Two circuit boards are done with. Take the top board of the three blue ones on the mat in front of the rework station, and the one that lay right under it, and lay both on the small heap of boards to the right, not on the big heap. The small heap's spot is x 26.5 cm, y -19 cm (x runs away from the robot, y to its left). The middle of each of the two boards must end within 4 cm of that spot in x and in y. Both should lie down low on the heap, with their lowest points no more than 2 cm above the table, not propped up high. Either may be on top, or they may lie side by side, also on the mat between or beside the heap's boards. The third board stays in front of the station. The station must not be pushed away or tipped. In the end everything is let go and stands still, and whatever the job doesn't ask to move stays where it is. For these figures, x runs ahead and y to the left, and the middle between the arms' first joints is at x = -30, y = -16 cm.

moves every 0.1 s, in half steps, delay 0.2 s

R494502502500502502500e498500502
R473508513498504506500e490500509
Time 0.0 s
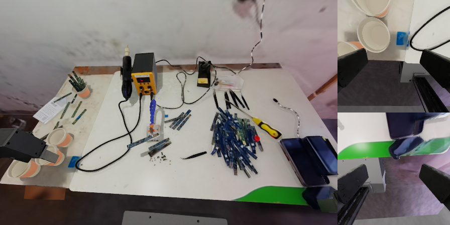C557 R596608249503600495599496490086e620579215 L386607281500600497600500498086e367577241

R447514527497510512500e481500519
R422520538495516518500e471502526
R400524545491520523500e464500532
R381524553489526527500e456498536
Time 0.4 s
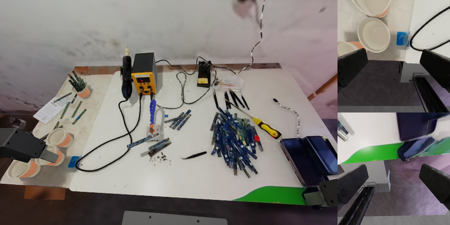C557 R588610253496600493599503483086e618579217 L386607281500600497600500498086e367577241

R363522556488530529500e450496539
R351522556484534529500e442492543
R343520559479538527500e436490544
R341516559475542525500e434484544
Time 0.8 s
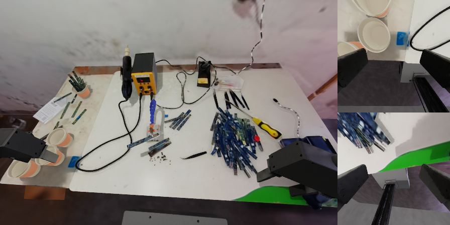C557 R561616264473595488590520460086e608578224 L386607281500600497600500498086e367577241

R341512559475546523500e432480542
R347512558475546519500e430478538
R355514558475548515500e428476534
R367514559475548513500e430472530
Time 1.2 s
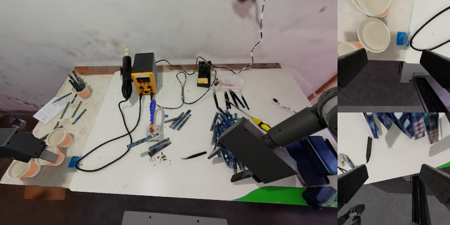C557 R527619277450585484565524428086e595575233 L386607281500600497600500498086e367577241

R383516558476548509500e431470526
R397514556478546507500e435472520
R415514553482542507500e441472515
R433514550486538503500e449474511
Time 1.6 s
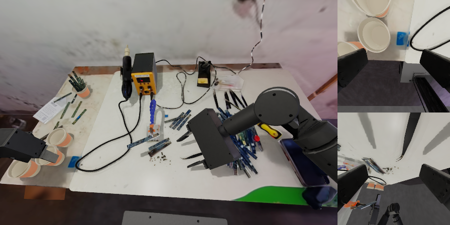C557 R500623290437577490530512405086e580569239 L386607281500600497600500498086e367577241

R446510543488532503500e454476508
R460508536492528502500e462480506
R473508527494520500500e474486503
R485504515498510500500e480488503
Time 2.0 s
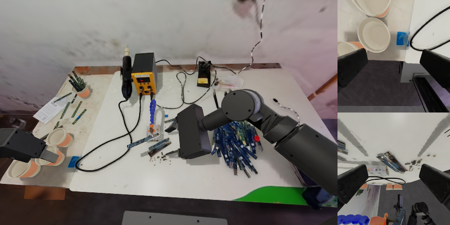C557 R487625300433574500501501400086e570564241 L386607281500600497600500498086e367577241

R492500504e494498500
hold
hold
hold
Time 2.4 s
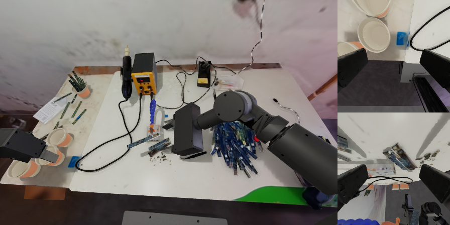C557 R484626304432573504493499400086e568563242 L386607281500600497600500498086e367577241

hold
R500502498500498498460
R500506498500498498460
R498506498502498498471
R498506498500500498487
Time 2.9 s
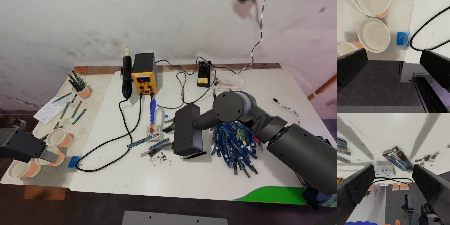C557 R484627303433574503494499400054e567563242 L386607281500600497600500498086e367577241

R500506500
R498504500
R500504500
R500504500
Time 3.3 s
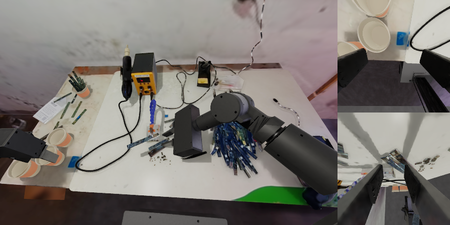C557 R484628303434575503494498400033e566562242 L386607281500600497600500498086e367577241

R500504500
R498504500
R498504500
R500504500e506492506
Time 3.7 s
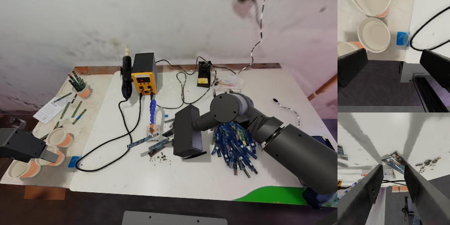C557 R484629303434575503494499400033e566562242 L386607281500600497600500498086e367577241

R500506500e508492506
R502504502
R500504500
hold
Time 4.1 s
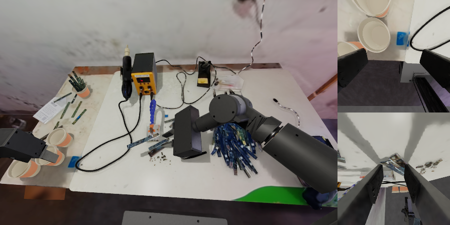C557 R484630303433575503494498400033e566561242 L386607281500600497600500498086e367577241

hold
hold
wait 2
R500500498502498500492
R500502496502498500492
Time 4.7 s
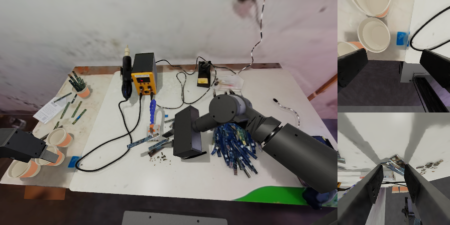C557 R484630303433575503494498400033e566561242 L386607281500600497600500498086e367577241

R500502496
hold
R500500496
R500500498504502500500
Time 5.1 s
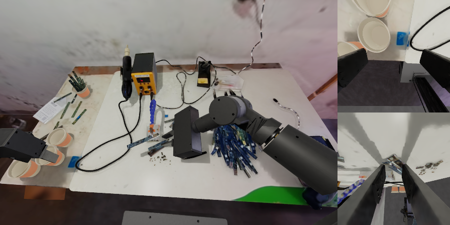C557 R484630303433574503495500400026e567562242 L386607281500600497600500498086e367577241

R502500498510500499500
R502500498508500500500
hold
hold
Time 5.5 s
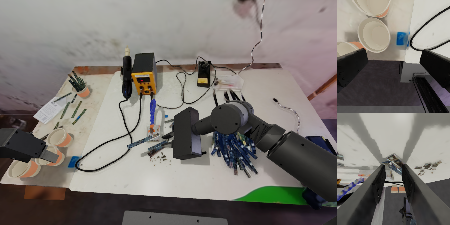C557 R484630302434574506495504400026e570565241 L386607281500600497600500498086e367577241

hold
hold
R500502496500500500495
R500504494500500500495
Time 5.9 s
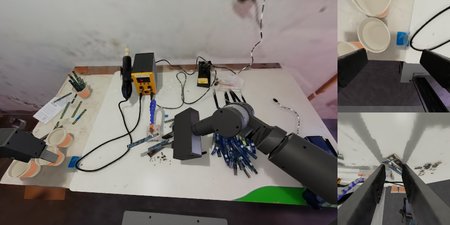C557 R484630302434574507494505400026e571566241 L386607281500600497600500498086e367577241

R500502496500500500492
R500500498500500500492
R502500500500500500492
R502500500498500500493
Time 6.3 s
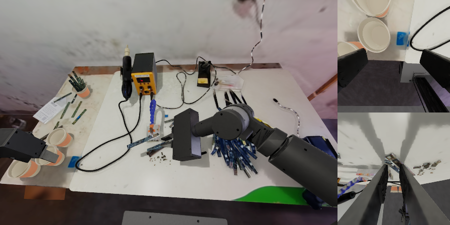C557 R483630301433574507495505400016e572566240 L386607281500600497600500498086e367577241

R504490498498500500494
R506480496500500500495
R542462506500500500495
R577446516500500500495
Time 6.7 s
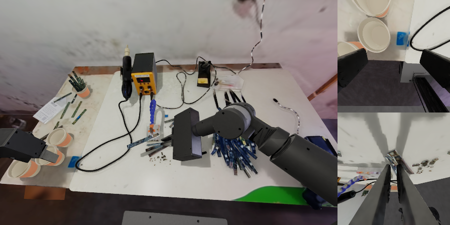C557 R484628301433574507494504400008e574566241 L386607281500600497600500498086e367577241

R551466511
R516496505
hold
hold
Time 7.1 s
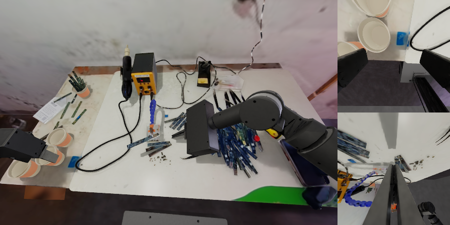C557 R494621303434574507494504400000e582565242 L386607281500600497600500498086e367577241

hold
R488504499498500500519
R478508497496502500519
R476508497494502500505
R480508499494502500500
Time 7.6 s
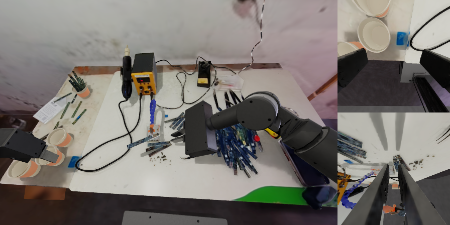C557 R492622302433574506494503400016e581565242 L386607281500600497600500498086e367577241

R482506499
R484506497496502502500
R486506499
R490504499
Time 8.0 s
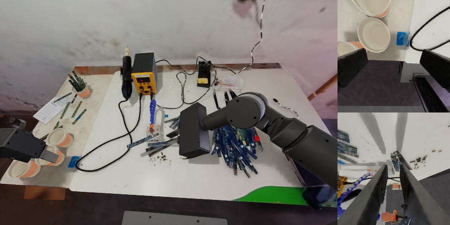C557 R488624302433574504492499400018e576564242 L386607281500600497600500498086e367577241

R490502499498502500500
R490504501
R488504499498500500500
R490504499496502500500
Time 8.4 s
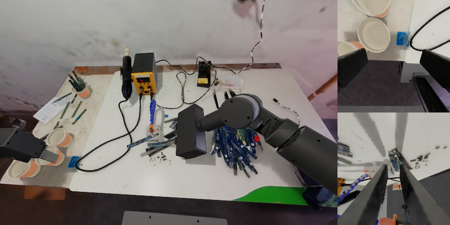C557 R486625302433574504491497400018e573564242 L386607281500600497600500498086e367577241

R490502501
R492502500
R492502498
R494502498498500500500
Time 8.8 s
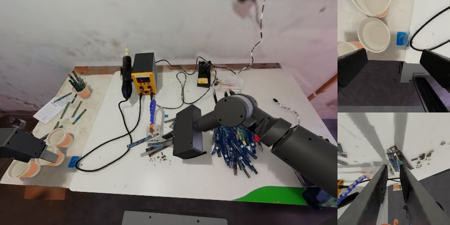C557 R484626301433574503490495401018e571563242 L386607281500600497600500498086e367577241

R496502500
R494500500
R494502500
R496502500498502500500
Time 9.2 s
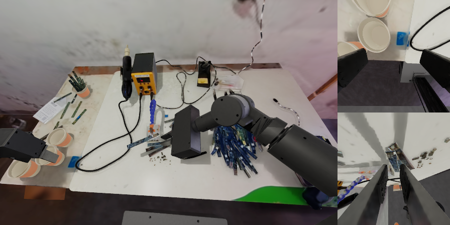C557 R483627301433574503490495401018e569562242 L386607281500600497600500498086e367577241

R496500500
R496500500
R494502498
R494502498
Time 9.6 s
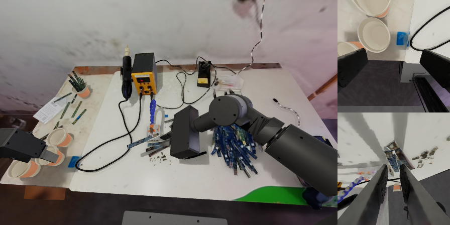C557 R482627301433574502489494401018e568562242 L386607281500600497600500498086e367577241

R496502500498500500500e496486506
R496502500e494484506
R496500500
R496500500
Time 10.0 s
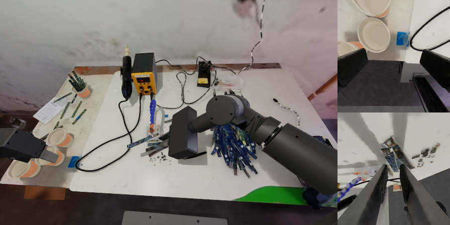C557 R481627301433574502489492401018e566560243 L386607281500600497600500498086e367577241

hold
hold
hold
hold
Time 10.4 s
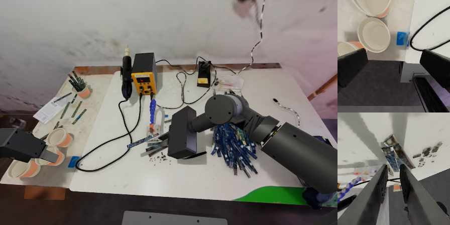C557 R480628301433574502489492401018e566560243 L386607281500600497600500498086e367577241

R500502502
R500504502
R500504502
R500502504
hold
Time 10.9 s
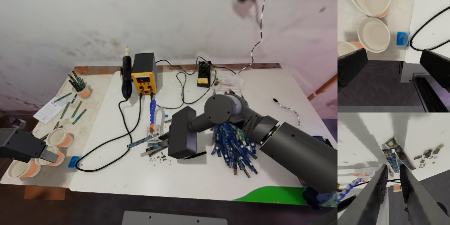C557 R480628301433574502489493401018e565559243 L386607281500600497600500498086e367577241

R500502500
R500504498
R500504498
R500504502
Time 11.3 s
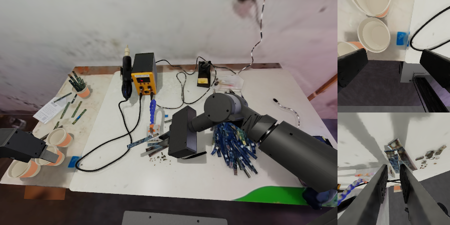C557 R481629302433574502489493401018e564559243 L386607281500600497600500498086e367577241

R500506500
R500504498
R500504500
hold
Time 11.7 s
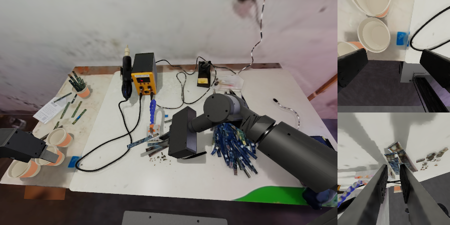C557 R481630302433574502489493401018e563559243 L386607281500600497600500498086e367577241

hold
hold
hold
hold
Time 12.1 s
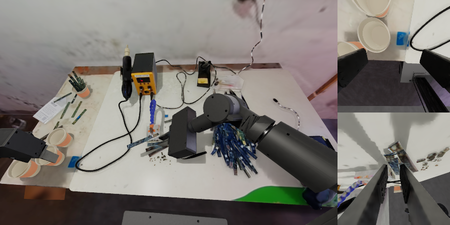C557 R480630302433574502489493401018e563559243 L386607281500600497600500498086e367577241

R500500498498500500495
R500502496498500500495
R500500498500500500493
R500500500500500500494
R500502500500500500495
R500500500500500500495
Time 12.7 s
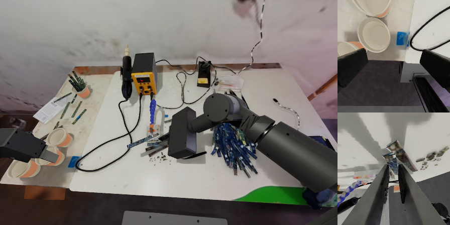C557 R480630302433574502489492401013e563559243 L386607281500600497600500498086e367577241

R504488498500500500495
R506478498500500500506
R544462508
R579448514
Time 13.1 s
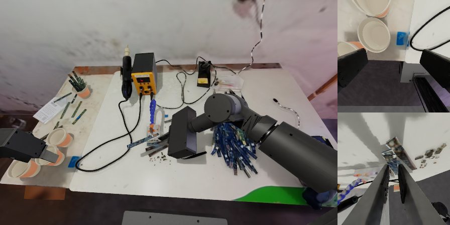C557 R480628302433574502489492401013e566559243 L386607281500600497600500498086e367577241

R553470511
R514494505
hold
hold
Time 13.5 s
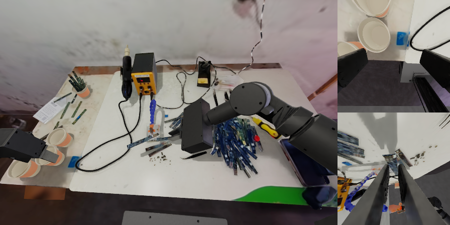C557 R491621303433574502489492401013e577560245 L386607281500600497600500498086e367577241

hold
R507504518502508500500e502504498
R525510561506524500500e500508496
R548518602508538498500e494510494
R562524613508544496500e490510495
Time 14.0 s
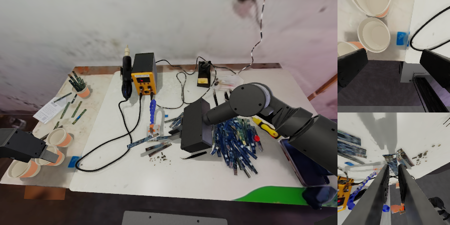C557 R492621307433574506484494401013e577560244 L386607281500600497600500498086e367577241

R561526593508540498500e494512492
R541518556506526500500e500512494
R517508521502510498500e498504498
R502500504
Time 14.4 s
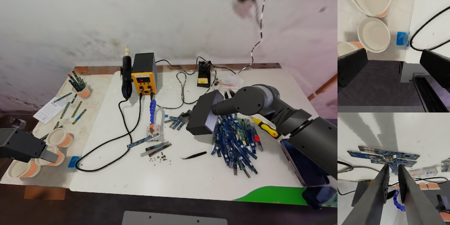C557 R504626327440574529456499410013e576562243 L386607281500600497600500498086e367577241

hold
hold
hold
R502502500
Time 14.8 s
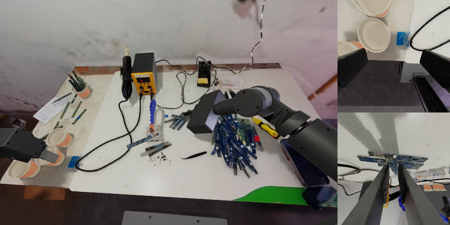C557 R505627329441575531453500411013e575563243 L386607281500600497600500498086e367577241

R502504500
R500506500
R500506500
R500504500
R500504500500498502500
R498504500
R500504500
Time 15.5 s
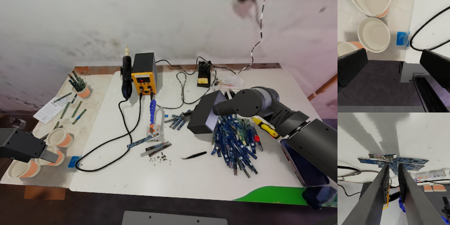C557 R505628329441575531454500411013e575563243 L386607281500600497600500498086e367577241

R500504500
hold
hold
hold
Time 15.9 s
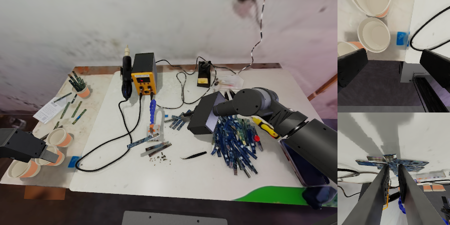C557 R505629329440574530454499411013e574563243 L386607281500600497600500498086e367577241

hold
hold
R500500500500500500540
R500498500500500500540
R502490500500500500525
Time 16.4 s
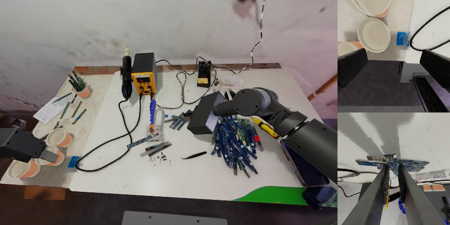C557 R505629329440574531454499411024e574563243 L386607281500600497600500498086e367577241

R502484500500500500507
R497478488
R493472476
R495486486
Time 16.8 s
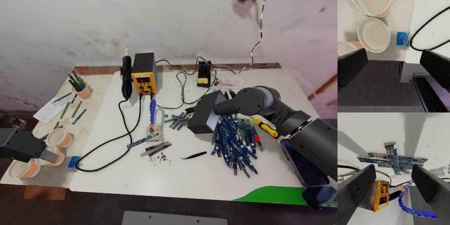C557 R505626329440574531454499411059e576563243 L386607281500600497600500498086e367577241

hold
hold
hold
hold
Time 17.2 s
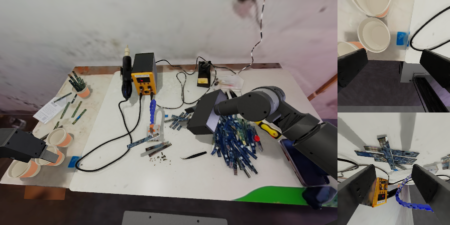C557 R504623326440574531454499411059e579565242 L386607281500600497600500498086e367577241

R491502490500496500500e496500500
R468510464496482498500e482498501
R440518433494468498500e462492502
R421516412492460500500e454492498
R421510406492458504500e452490499
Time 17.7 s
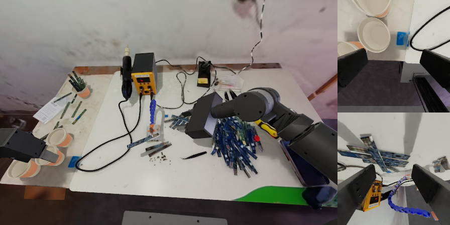C557 R499626320438575523463499407059e576565242 L386607281500600497600500498086e367577241

R433504417494466506500e462494496
R457500446496478504500e478498497
R485498479500492500500e492498498
R496498496
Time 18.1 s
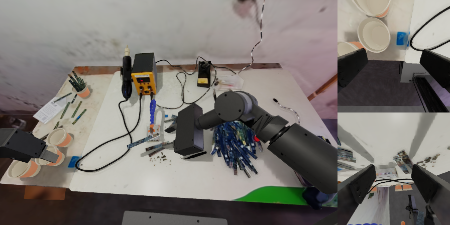C557 R485628303433574502490494401059e567563242 L386607281500600497600500498086e367577241

hold
hold
hold
hold
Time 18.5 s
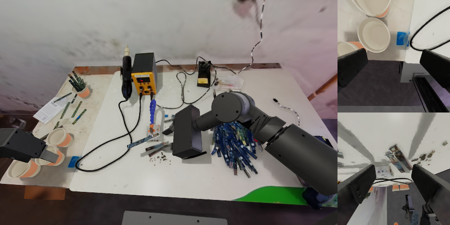C557 R484627301433574501492494400059e566563242 L386607281500600497600500498086e367577241

R500504500498500502495
R498506502498500502495
R498504502500500500492
R498502500500500500492
R500502500500500500492
R500504500500500500492
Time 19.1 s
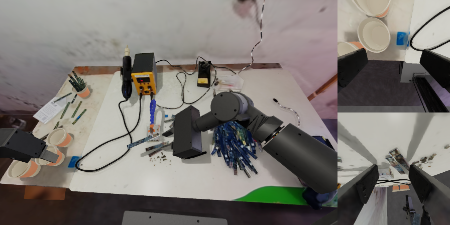C557 R484628301433574500492493401048e565562242 L386607281500600497600500498086e367577241

R500504500500500500492
R500504500500500500492
R498504500500498500492e498490504
R498504500500500500492e498488506
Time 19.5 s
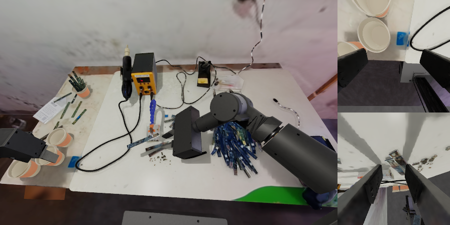C557 R484629301433574501492493401035e565562242 L386607281500600497600500498086e367577241

R498502500498500502494
R502504500
R500504500e502504500
R500506500
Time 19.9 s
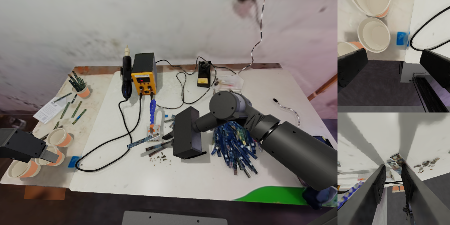C557 R483630302432574500493493401024e564560243 L386607281500600497600500498086e367577241

Re506502500
hold
hold
hold
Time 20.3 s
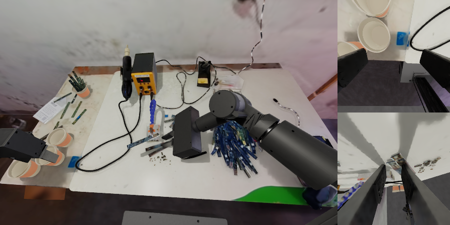C557 R483630302432573500493493401024e563559243 L386607281500600497600500498086e367577241

hold
R500500500500500500495
R500500500500500500495
R500500500500500500492
R500500500500500500492
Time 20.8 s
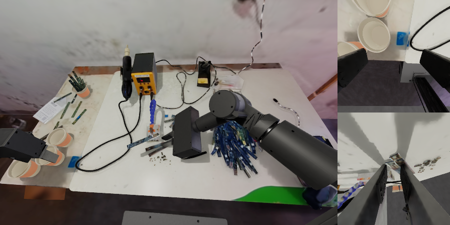C557 R483630302432573500493493401020e563559243 L386607281500600497600500498086e367577241

R500500500500500500493
R500500500500500500495
R502488498500500500495
R506478498500500500506
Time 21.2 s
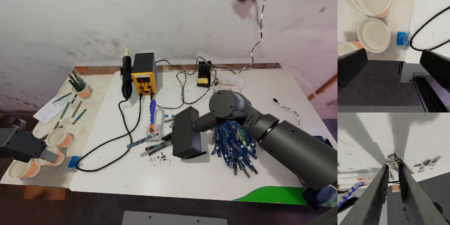C557 R483630302432573500493493401015e564560243 L386607281500600497600500498086e367577241

R542460506
R577446514
R553470511
R518496505
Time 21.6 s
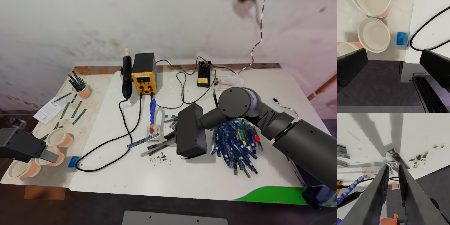C557 R489624302432573499493493400015e571561243 L386607281500600497600500498086e367577241

hold
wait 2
R526508545504516500500e508506498
R582532618512540499500e516510495
R601540621512542497500e516510495
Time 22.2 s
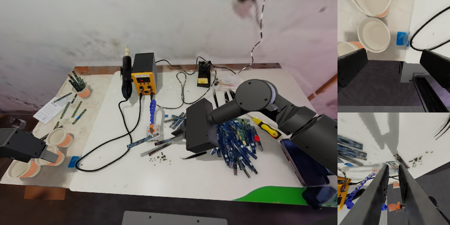C557 R494622305432573502491494401015e577561244 L386607281500600497600500498086e367577241

R551520553506520498500e508506498
R506502508
hold
hold
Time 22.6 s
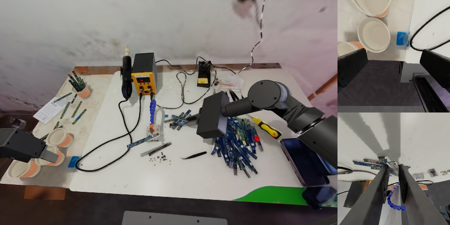C557 R508627322435573521470500405015e579563243 L386607281500600497600500498086e367577241

hold
R500502502
R502504502
R502504500
R500504500
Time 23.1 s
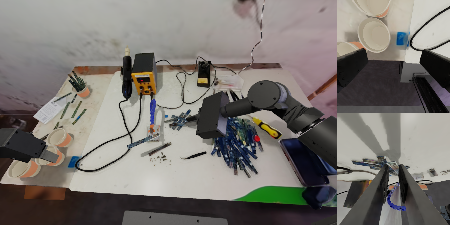C557 R508627322435573521470500405015e579563243 L386607281500600497600500498086e367577241

R500506500
R498504500
R500504500
R500504500
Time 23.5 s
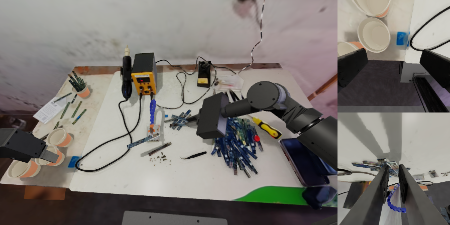C557 R509628322436574521470500405015e579563243 L386607281500600497600500498086e367577241

R500504500
R498502500
R500502502e494490504
Re496492504
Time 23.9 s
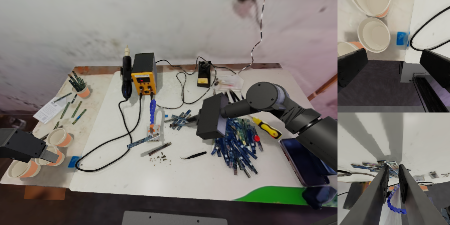C557 R509629322435574521470500405014e578563243 L386607281500600497600500498086e367577241

hold
hold
hold
R500498500500498500526
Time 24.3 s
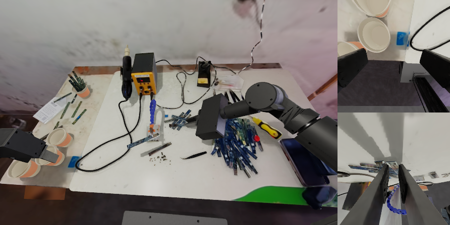C557 R508629322435573520470500405014e578563243 L386607281500600497600500498086e367577241

R500498500500500500526
R500490500498500500507
R500482500
R516464491
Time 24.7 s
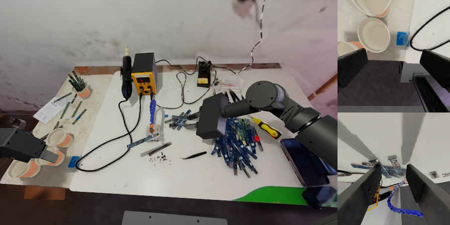C557 R508629322435573520470500405040e579562243 L386607281500600497600500498086e367577241

R529446482
R535440480
R535444480
R535446480
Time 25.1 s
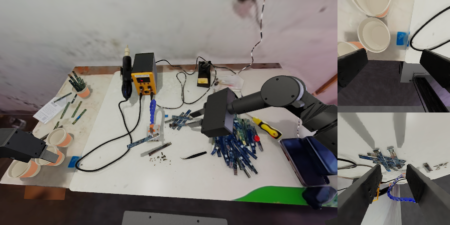C557 R512620320435573520470499405040e587563243 L386607281500600497600500498086e367577241

R535444480
R522468491
R506494500
Re496508496
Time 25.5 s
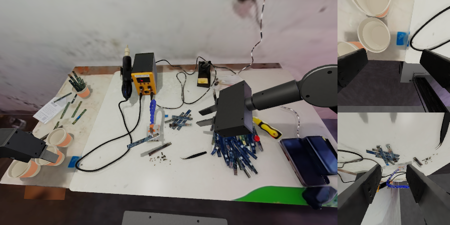C557 R519609316435573519470499404040e596564241 L386607281500600497600500498086e367577241

hold
hold
hold
hold
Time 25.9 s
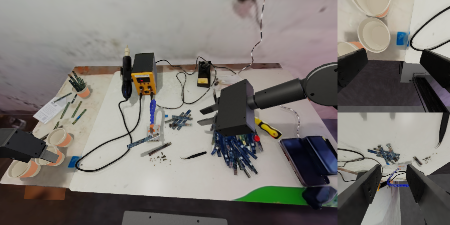C557 R519608316435573520470499405040e596564241 L386607281500600497600500498086e367577241

hold
hold
hold
hold
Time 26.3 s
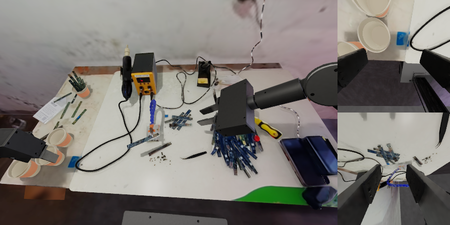C557 R519608316435573520470499405040e596564241 L386607281500600497600500498086e367577241

hold
hold
hold
hold
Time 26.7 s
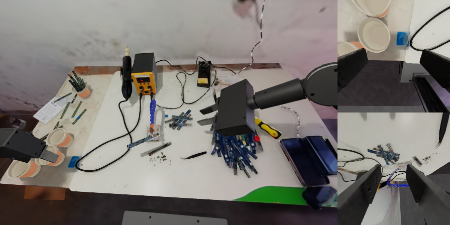C557 R519608316435573520470499405040e596564241 L386607281500600497600500498086e367577241

hold
hold
hold
hold
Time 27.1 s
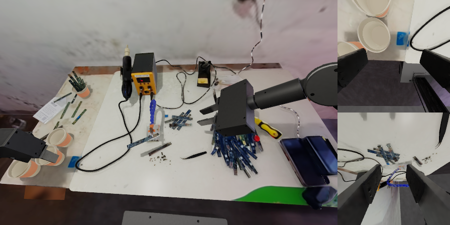C557 R519608316435573520470499405040e596564241 L386607281500600497600500498086e367577241

done
